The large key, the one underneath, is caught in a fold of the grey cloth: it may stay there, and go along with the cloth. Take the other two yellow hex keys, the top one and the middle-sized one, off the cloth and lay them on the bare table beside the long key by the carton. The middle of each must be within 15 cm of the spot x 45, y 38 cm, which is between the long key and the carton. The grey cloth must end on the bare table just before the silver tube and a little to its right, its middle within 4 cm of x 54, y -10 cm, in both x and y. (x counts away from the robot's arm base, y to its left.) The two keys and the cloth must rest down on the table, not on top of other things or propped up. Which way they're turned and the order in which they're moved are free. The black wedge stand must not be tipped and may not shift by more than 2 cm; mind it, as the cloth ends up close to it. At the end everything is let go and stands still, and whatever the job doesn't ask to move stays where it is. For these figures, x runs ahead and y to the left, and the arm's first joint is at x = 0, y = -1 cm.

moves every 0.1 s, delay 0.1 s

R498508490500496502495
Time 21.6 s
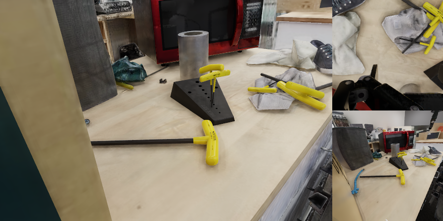C529 R598513420485599496446488416088e655433313

R495516481501492504495
R490530463501484508485
R486540448502478511490
R483547434503473515480
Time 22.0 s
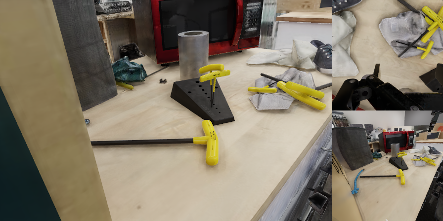C529 R597517417485599494451488413082e656433312

R482550427503471517488
R481552424503471518480
R480552424503472519489
R478552433503472518483
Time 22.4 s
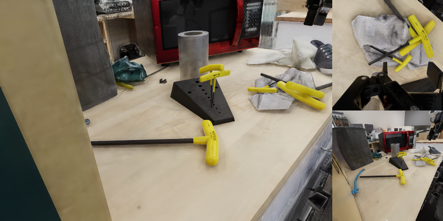C529 R593535396476596489482484403057e666437306

R477552442503473518492
R479542459503478516494
R482532474502482513500
R487516487502489510500
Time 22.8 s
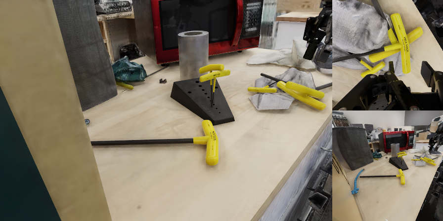C529 R588551380467593483509485402044e674440305

R491505495501494507500
R494500500501497505500
R495498501501499504500
R495498501500499503500
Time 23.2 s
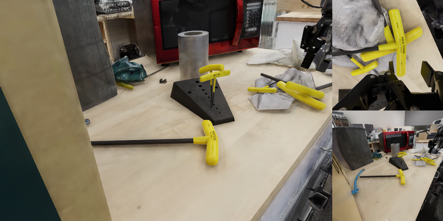C529 R586554378465592481516487402044e676441307

R495498500500500503500
R495498500500500503500
R495498500500500503500
R495498500500499503500
R495498500500499503500
R496499500
R497499501
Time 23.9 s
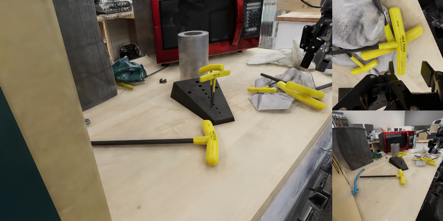C529 R586554378464591481517487402044e676441307

R497499501
R497499501
R497499501
R497499501
R498499501
hold
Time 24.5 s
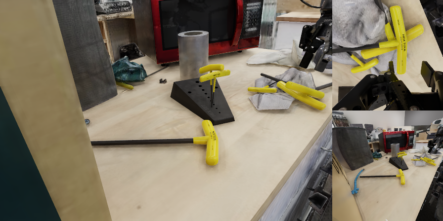C529 R585554378463591481517487402044e676441307

hold
hold
hold
R496508499
R493517497
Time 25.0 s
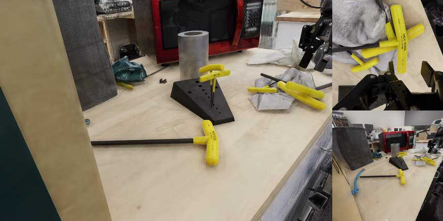C529 R585554378462591481518487402044e676440308

R490528495499499499500
R489535493498499497500
R490534494499499497500
R493530497499499497500
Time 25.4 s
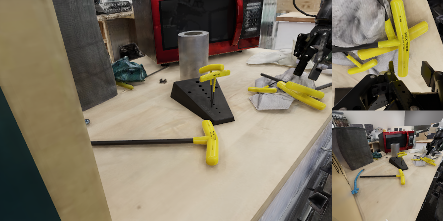C529 R581559376461590481518487402044e673439313

R496524498
R497519499
R499512500
R500507500
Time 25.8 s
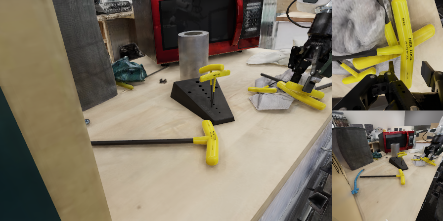C529 R579566375463591480518486403044e668436320

R501504500500500499460
R500502501500500499460
R500501501500500499460
R500501501500500499468
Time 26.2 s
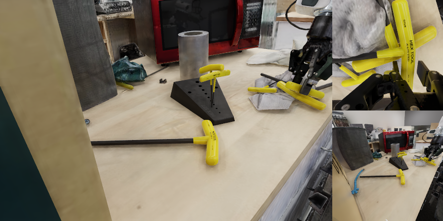C529 R579567375463591480518486403033e667436321

R500501501500500499477
R500501500500500499481
R500501500500500499481
R500501500500500499481
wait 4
R500492501
R500484500
R501471501
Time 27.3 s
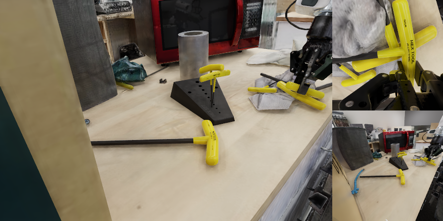C529 R579567375463591480518486403019e667436320

R502459501
R504457501
R505460501
R507472499
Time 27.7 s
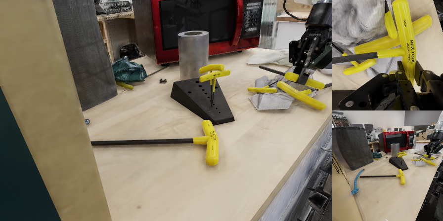C529 R578559376464591479519485403019e669437316

R507482498
R508489498
R508493498
R508494499
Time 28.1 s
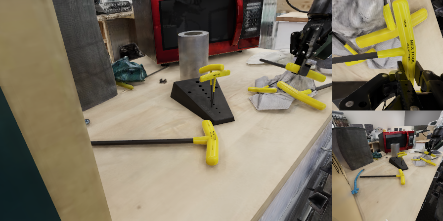C529 R577555376463590479519486403019e672438313

R508494499
R508494499
R508494499
R508494499
R507494499
R504495499
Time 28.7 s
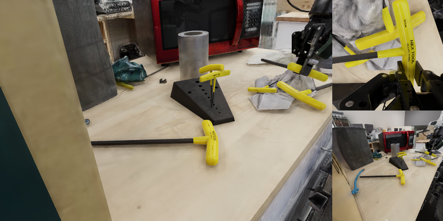C529 R578555376464591479518485403019e673438312

R502496499
R501499499
hold
hold
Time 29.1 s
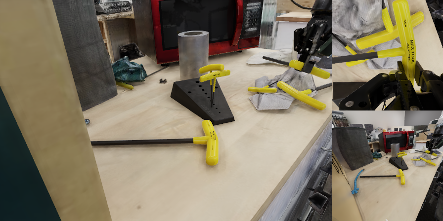C529 R579553376464591480518486403019e674439311

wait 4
R499488498501497499490
R498474497502494498490
R486454489505488497490
R474439483507483495490
R455447469508481495490
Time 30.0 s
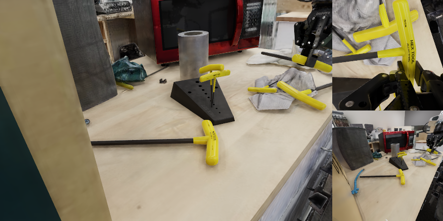C529 R578547373468593479525487404019e675440309

R439460458508480494490
R429479449507480493490
R424493445506480493490
R421500445505481492490
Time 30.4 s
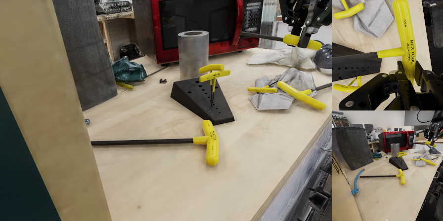C529 R564535361477596484543495410019e675440309

R417503447504481493490
R413504447504482494490
R410505446503482494490
R408506445503482494490
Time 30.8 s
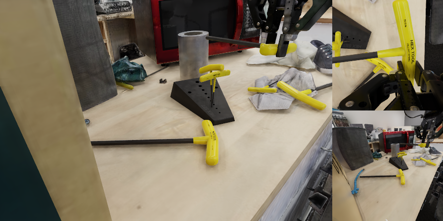C529 R545534345488599489559498420019e661434316

R407507444503483493490
R408513444503482493490
R411519444504480491490
R420536451505482491490
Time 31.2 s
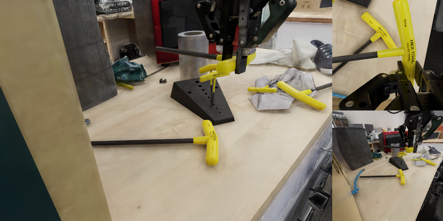C529 R522534329495600493573499431019e638431319

R427550456504484492490
R443566467502489494490
R454576476501494496490
R467579486500497498490
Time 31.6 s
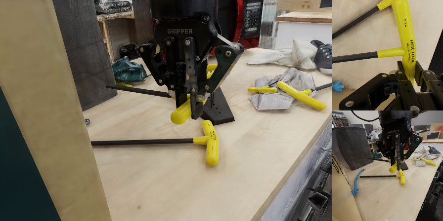C529 R506546317503600497582496443019e615435319

R476578491
R483565494
R486553494
R489539494
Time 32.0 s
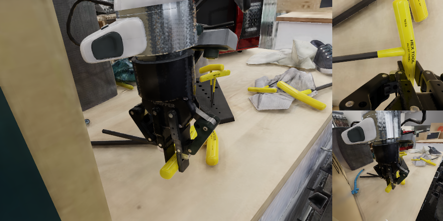C529 R501567315505600497583494444019e601441320

R490529495
R491519495
R492512495
R492509495500500502521
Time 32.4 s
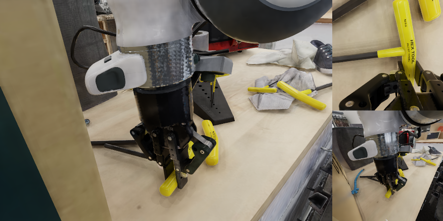C529 R501574315505600497583494444019e596443320

R492507495500500502521
R493508495500499502521
R494508495500499502513
R494508495500499501505
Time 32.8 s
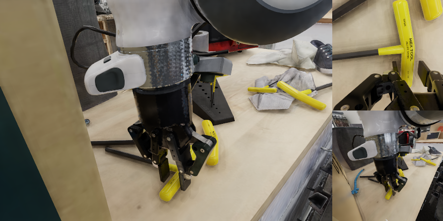C529 R500574315505600497582494444038e596443320

R495508495
R495508495
R495508495
R495508495
R495508495
R495508495
R495508497
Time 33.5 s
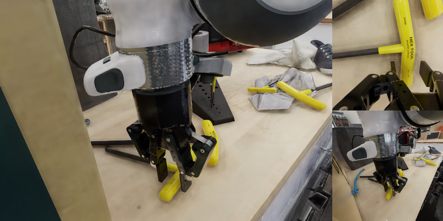C529 R500574314504600497583495444040e596443320

R496506499
R497503501
R498500502
R498499502
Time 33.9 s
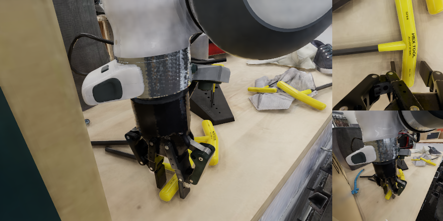C529 R499576313504600497583495445040e594444320

R499499502
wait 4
R500487501500505500500
R500474501500510499500
R502449500500519498500
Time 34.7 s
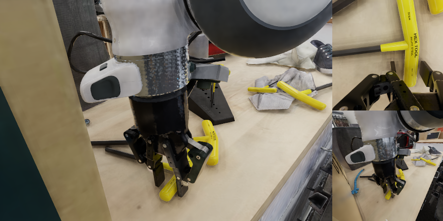C529 R498575314503600497582495443040e595444320

R506427500500525496500
R513413506499532495500
R520409511498536495500
R530420523497539494500
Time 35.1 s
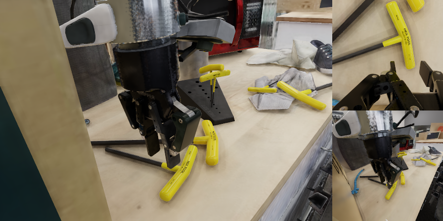C529 R497558316505600498565495424040e601441320

R538434532496540494500
R547454544496540494500
R553468553496540494500
R560483560496538494500
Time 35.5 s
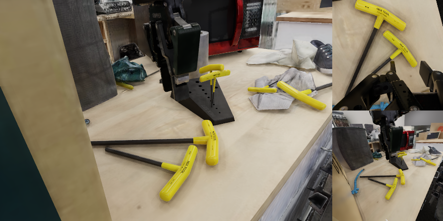C529 R504538328507600496530494405040e613436321

R564492562496537495500
R566497561495536495500
R566498559495535496500
R565497558495535496495
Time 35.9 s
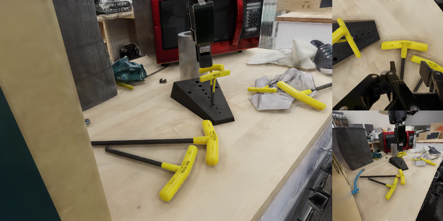C529 R519536351510599492492493401040e622433324

R563497557496535496495
R562496556496534497495
R561497556496534497500
R559502556497535496500
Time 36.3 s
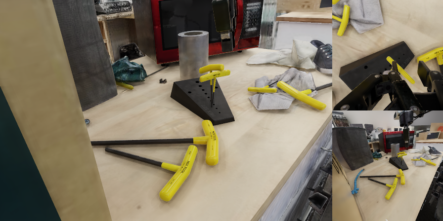C529 R533536371510599488461493408035e628432327

R558508555497537496500
R551524548497533496500
R545538542497529496500
R530556529498519497500
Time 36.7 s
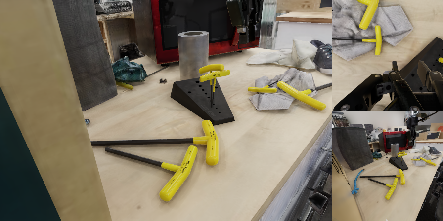C529 R552539393508598483428494431034e631432330

R519568519498511498500
R507562506498505500500
R501551498497502501500
R498530495497501502500
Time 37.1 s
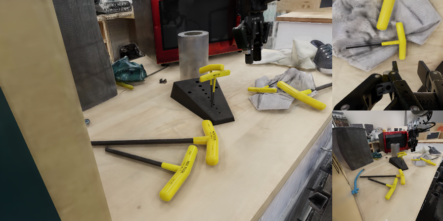C529 R559556401509598483420497440034e625434334

R498514495497500503500
R498503494497499503500
R498499494497499503500
R498498494497499503500
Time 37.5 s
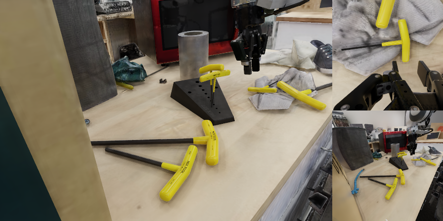C529 R559562401510598483419498441034e621435336

R498498494497499503500
R498498494497499503500
R498498494497499503500
R499499494498500503500
R500499495
R501499496
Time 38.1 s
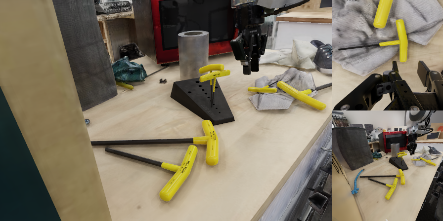C529 R558561401508598481420495441034e621435336

R501499496
R501499496
R502499496
R502499496
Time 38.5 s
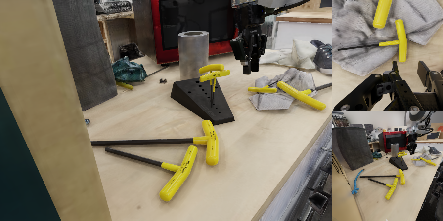C529 R558561400508598481420495441034e621435336

R502499497
R501500498
hold
hold
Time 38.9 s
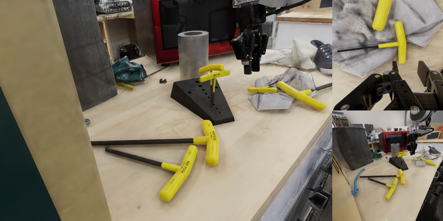C529 R558561400507598481420494441034e622435336

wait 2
R501509498
R502518497
R503528495
R504535494
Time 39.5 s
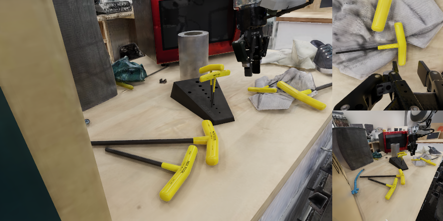C529 R559563399506598481420494441034e622435336

R503535496
R502531498
R500525500
R499520501
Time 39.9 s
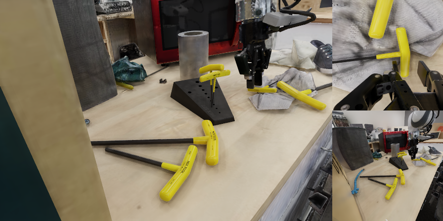C529 R560571396506598481420494441034e620436337

R499514502
R499510503
R499509503500500499466
R499509503500500499466
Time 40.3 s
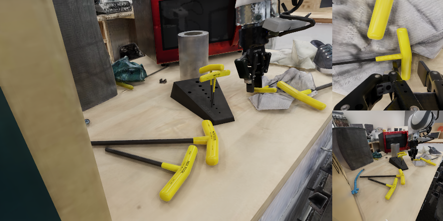C529 R560573396506598481420493441033e618436338

R499509502500500499468
R498509501500500499478
R498509500500499499486
R499509501500500499486
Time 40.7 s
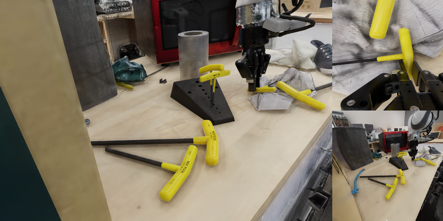C529 R560574397506598481419493441015e618436338

R499509501499500498486
R499508501
R499508501
R499508501
R499508501
R499499501
R499490501
R499477501
R499464501
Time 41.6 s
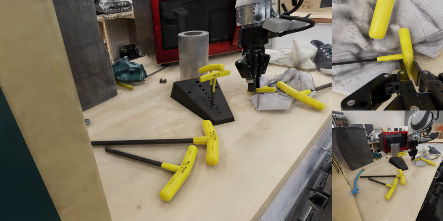C529 R560573396506598481420493441014e619436338

R500461501
R502462501
R505471501
R506481501502500498490
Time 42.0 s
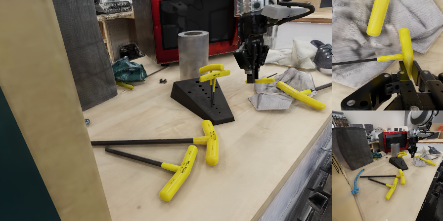C529 R558566396505598479420491441014e621435336

R507487502502500497490
R507491502502500497490
R508492502502501496490
R507492501501501497490
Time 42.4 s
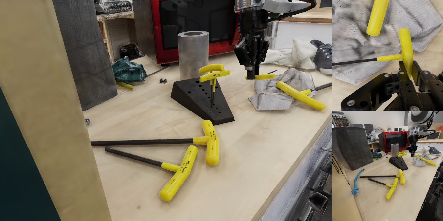C529 R558564396504598480420491440014e623435335

R507492501501501497490
R507492501501501497490
R507492501501501497490
R507492501501501497490
R507492501501501497490
R507492501501501497490
R506492502501500497490
R504493502
R502495502
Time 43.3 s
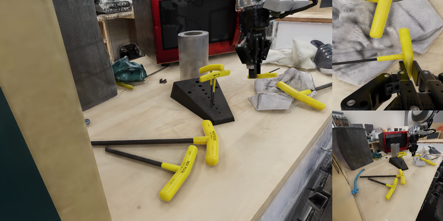C529 R559563396506598480420493441014e624434335

R501498502
R501499502
hold
hold
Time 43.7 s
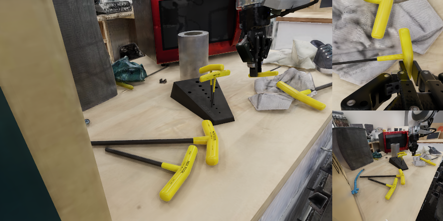C529 R560562396507598480420494441014e624434335

hold
R499486500501499500490
R498473499
R492452489503497502490
R487435479504495503490
R476436458505494504490
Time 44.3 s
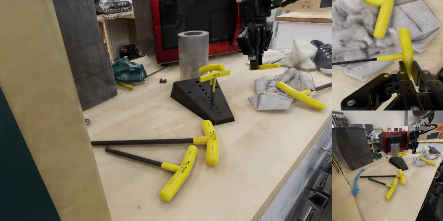C529 R559555396508598482421495439014e628433332

R467442441505493505490
R461463427504493504490
R459483420504493503490
R459498417504494502490
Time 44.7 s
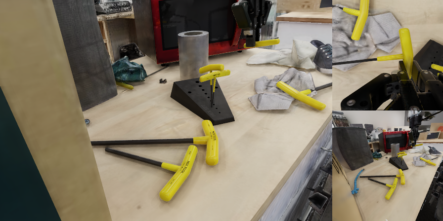C529 R549537381504599487425494434014e638431325

R459506418504494503490
R456508420503495504490
R454507420503495505490
R453506420502495505490
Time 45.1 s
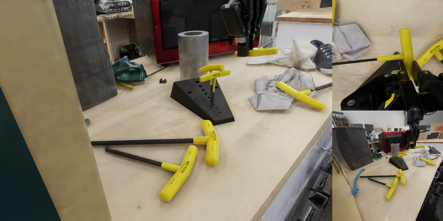C529 R537536357505600492430498429014e639431321

R451506418501496505490
R449511418501496505490
R447516419500495505490
R448531425500495504490
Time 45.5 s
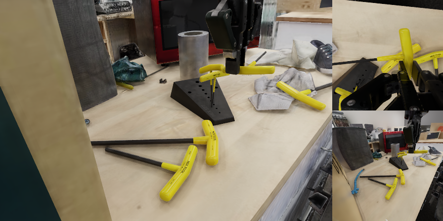C529 R525536333502600497434499425014e636431318

R451544432500495503490
R459562448499497502490
R466573462
R475578478
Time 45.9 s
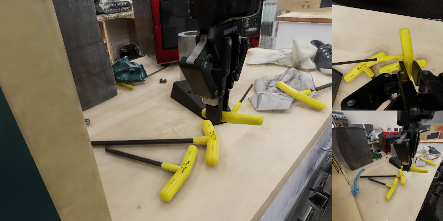C529 R515546314499600499438498422014e625432318

R482578487
R488567493
R492556494
R494540495
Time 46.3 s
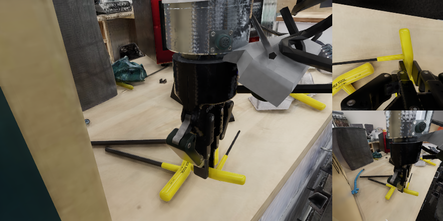C529 R511566310500600498438498422014e611436319

R496530496
R496519497
R497512497
R497508497500500502521
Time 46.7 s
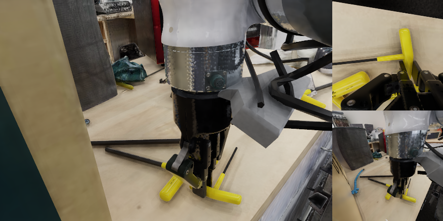C529 R510574310500600498438498422014e605438320

R498507497500500502521
R498507497500500502521
R498507497499500502513
R498507497
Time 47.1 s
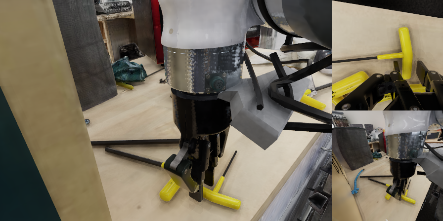C529 R510574310500600498438498422033e605439320

R498507497
R499507497
R499507497
R500507497
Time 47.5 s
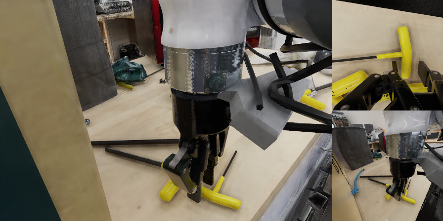C529 R509574310499600498438498422035e605439320

R500506497
R500506497
R500505497
R500504497
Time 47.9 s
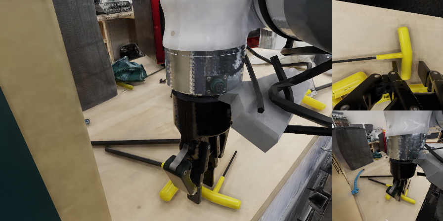C529 R509575310498600498438498422035e604439320

R500504497
R500503498
R500502498
R500501498
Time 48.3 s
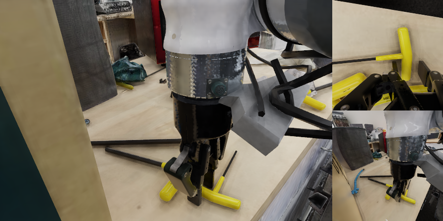C529 R509576310498600498438497422035e604439320

R500501498
R500501498
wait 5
R500487500500503500500
R500475500500506500500
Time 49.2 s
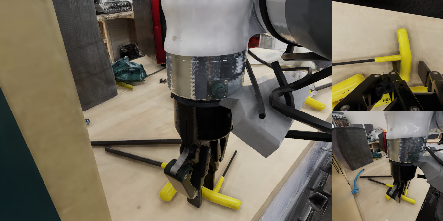C529 R509576309498600498437497422035e604439320

R500451501500512499500
R503429503501516499500
R509414512501521498500
R517407521501525498500
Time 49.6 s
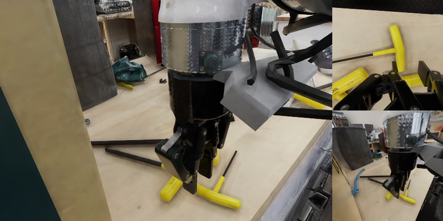C529 R508566309497600497429496429035e610437319

R529418539501528498500
R537431554501529498500
R545455568501529498500
R551473575501527498500
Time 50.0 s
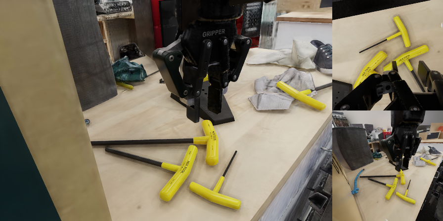C529 R512542320497600498414496450035e626432318

R555488577500526497500
R557495576500524497500
R556497575501523497500
R555496574501523498500
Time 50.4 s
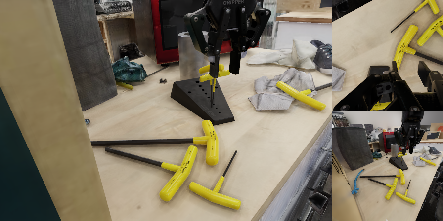C529 R525539343497600498404497473035e637431319

R555495574502523498500
R555495575502522497500
R555495576503522497500
R555495576503522496500
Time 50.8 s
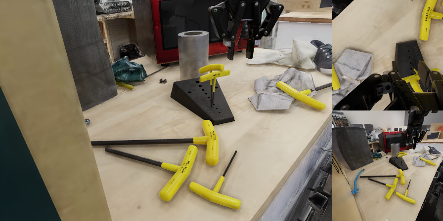C529 R538539366496600498400496496035e642431319

R554495576502522496500
R554496576502522496500
R552499576502523496500
R550503578502524495500
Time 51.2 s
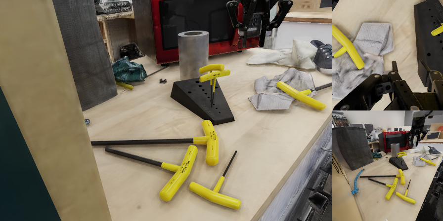C529 R553539388496600498402496518035e644431320

R540521566502519495500
R530538555502514495500
R517543537502508495500
R509541523502504495500
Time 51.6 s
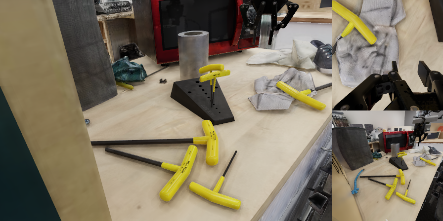C529 R564544405496600499407497536035e641431324

R505526513501501496500
R504513508501500497500
R504502506
R504497506
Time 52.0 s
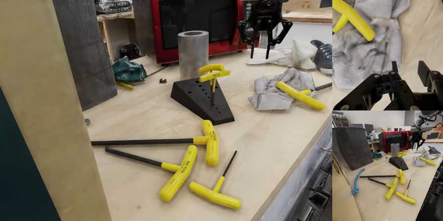C529 R565553408499600499407500538035e635432329

R504496506
R504496506
R504496505
R504496505
R504497504
R504498503
R504498503
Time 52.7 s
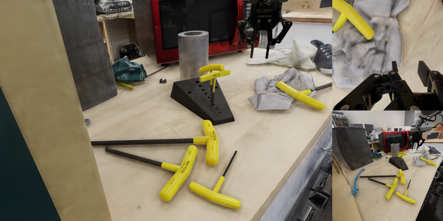C529 R565553409499600499408499538035e635432329

R503498502
R503498502
R503498502
R503498502
R502511502
R502524501
R501541501
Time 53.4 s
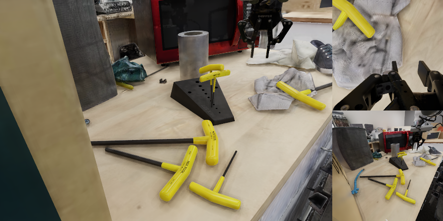C529 R566554409499600500408499538035e634432329

R501555500
R501555500
R501549500
R500537500
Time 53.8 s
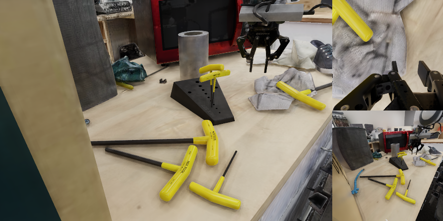C529 R566566410501600501407500538035e629433334

R498527499
R498516499
R498510498
R498507498499500502465
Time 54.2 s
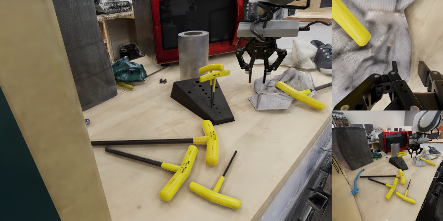C529 R566573410502600501408501538035e624435337

R498507498499500502465
R498507498499500502467
R498507498499499502476
R498507497499499501477
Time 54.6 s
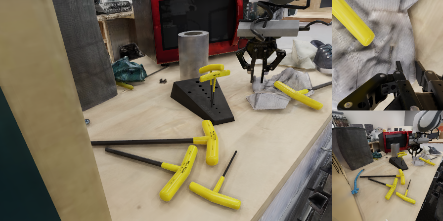C529 R566573410501600501408501538023e624435337

R499508497499500501479
R501510496498500500484
R503510495498500500490
R502510495498500500491
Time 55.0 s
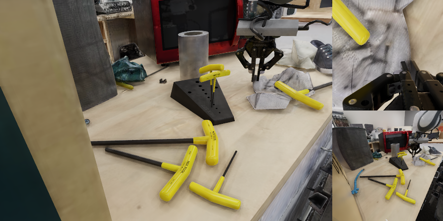C529 R565572411500600502407500538009e624435337

R502510495498500500491
R502509495498500500491
R502509495
R502509495
R502509495
R502509495
R502505495
R502501495
R502497495
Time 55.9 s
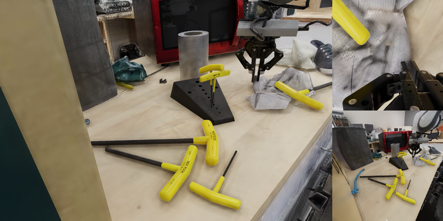C529 R565572411500600502407500538009e624435337

R502493495
R502493495
R502493495
R502493495
R502493495
R502494495
R501495497
R500496498
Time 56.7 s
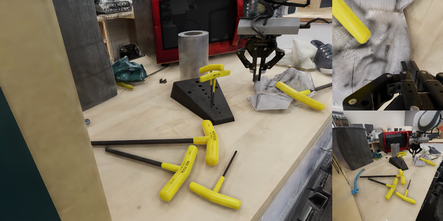C529 R566571410501600501407501538009e625435337

R500497499
R500498499
hold
hold
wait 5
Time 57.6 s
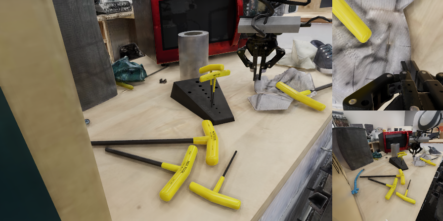C529 R566571410501600500407501538009e625434336

hold
hold
hold
hold
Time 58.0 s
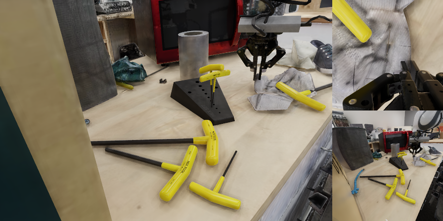C529 R566571410501600500407500538009e626434336

hold
hold
hold
R496500500500497500491
R494500499500494500492
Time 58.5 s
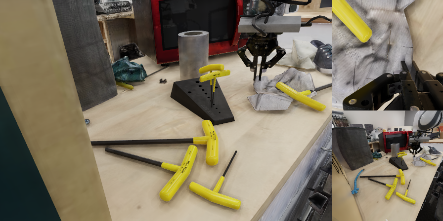C529 R566571410501600500407500538009e626434336

R490500498500490500491
R486500496500486500491
R483500495500482500491
R481500495500478500491
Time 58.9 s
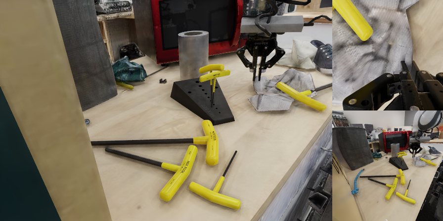C529 R565571408500600500404500528009e625434336

R480500494501475500491
R480501494501473500491
R481501493501472500491
R481501492501472500491
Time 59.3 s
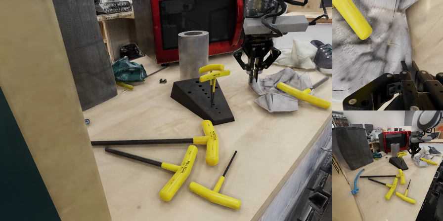C529 R561570405500600500400500504009e625434335

R482501492501472500491
R483501491501471500491
R485501491501471500491
R486501492501471500491
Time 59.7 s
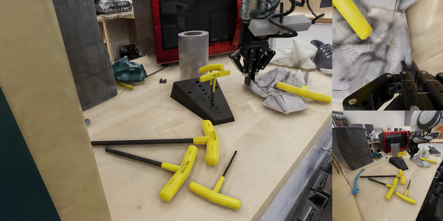C529 R557570402500600500403500476009e624434335

R487501492501471500491
R488501493501471500491
R490501495501471500491
R491501497501471500491
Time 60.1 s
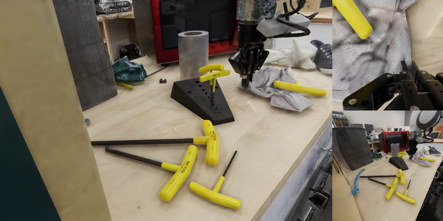C529 R555570399500600500414500450009e623434334

R491501499501471500491
R491501501500471500491
R491501505500472500491
R490501509501472500491
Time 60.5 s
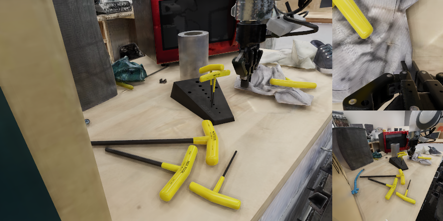C529 R554570398500600500432500427009e623434334

R488501517501476500491
R487502525501480499491
R486503538500487499491
R485505549500492499491
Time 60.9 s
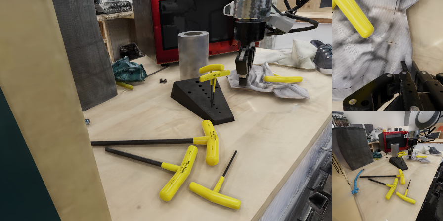C529 R553569400499600500450499413009e622435335

R485506554500496499491
R485508555500498498491
R486509546
R487509538
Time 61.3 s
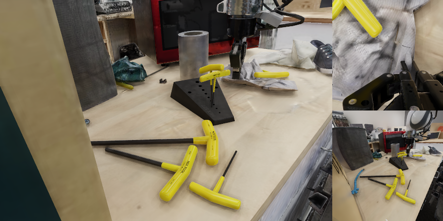C529 R551568412498600500454499411009e618437339

R489509526
R491508518
R493507513
R494507510
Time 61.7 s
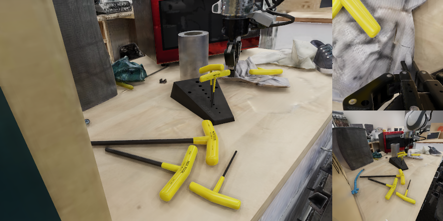C529 R549569417499600500454499411009e615439343

R495506510501499499517
R495506509501499499517
R495506509501499499517
R495506509501499499508
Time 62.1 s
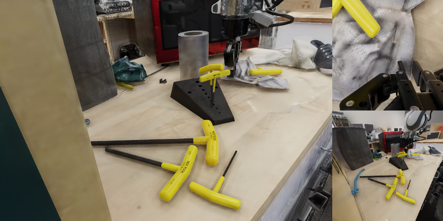C529 R549569418499600500454499411022e614439343

R495506509
R495506509
R495506509
R495506509
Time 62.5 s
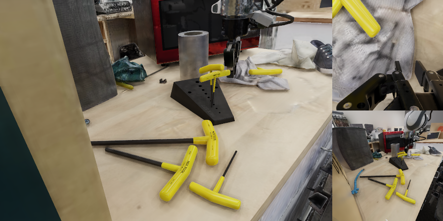C529 R549569418499600500454499411026e614439343

R495506509
R497505507
R498503505
R500490503
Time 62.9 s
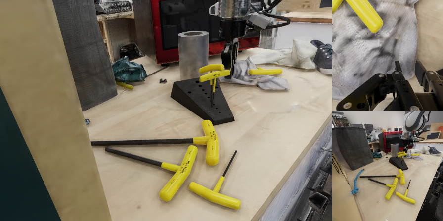C529 R548571419500600500455500411026e613440344

R500478502
R501458501500500500516
R503441499500500500516
R505430498500500500540
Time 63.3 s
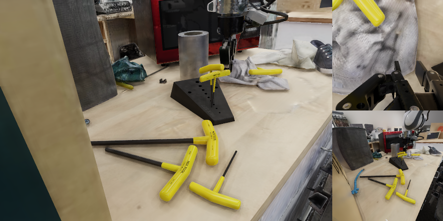C529 R546566421499600500455499411032e613440344

R507425497501500499539
R508438496501500499540
R508453496502500498535
R508474496502501498527
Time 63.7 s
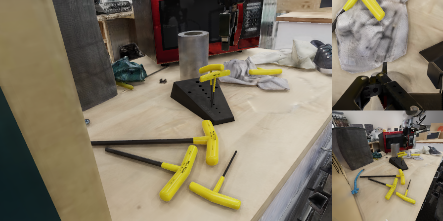C529 R546547421498600499455498411066e620436339

R508488497501501497518
R507496498501501497509
R507498498501501497500
R506498499502501497500
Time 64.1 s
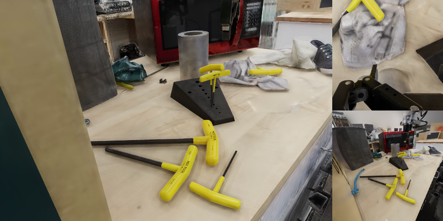C529 R546542420498600499456498410089e622435337

R506498499502501498500
R506498499502501498500
R505498499502501498500
R505498499502501498500
R505498499502501498500
R505498499502501498500
R505498499502501498500
R505498498
R504498497
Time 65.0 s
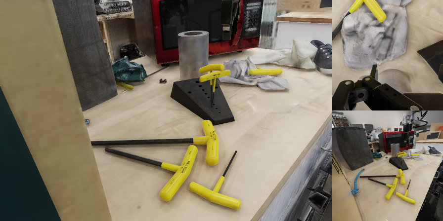C529 R547543421499600500456499410089e622435337

R503498496
R502498496
R502498496
R502499496
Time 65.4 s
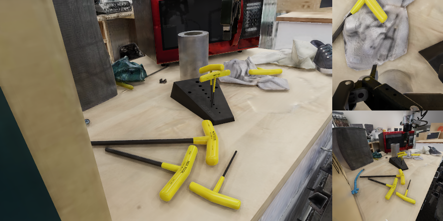C529 R547542421500600500455500411089e622435337

R502499497
R502499497
R502499497
R502499497
R502500497
R502500497
R502500498
hold
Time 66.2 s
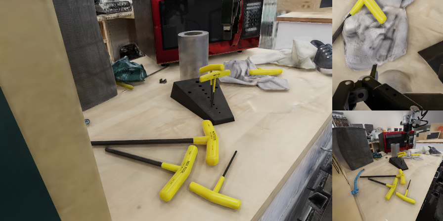C529 R547542420500600501455500411089e623435337

hold
hold
hold
hold
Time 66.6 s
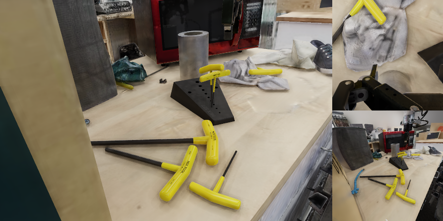C529 R548542420500600500455500411089e623435336

hold
hold
hold
hold
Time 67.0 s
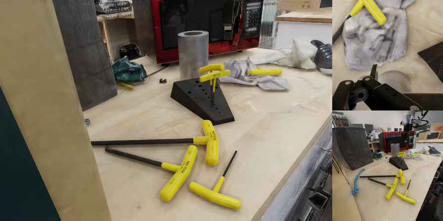C529 R548542420500600500455500411089e623435336

hold
hold
hold
hold
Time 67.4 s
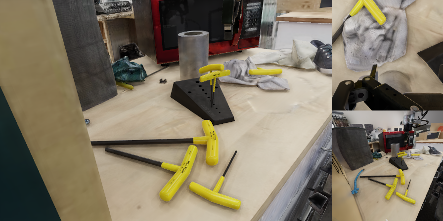C529 R548542420500600500455500411089e623435336

done
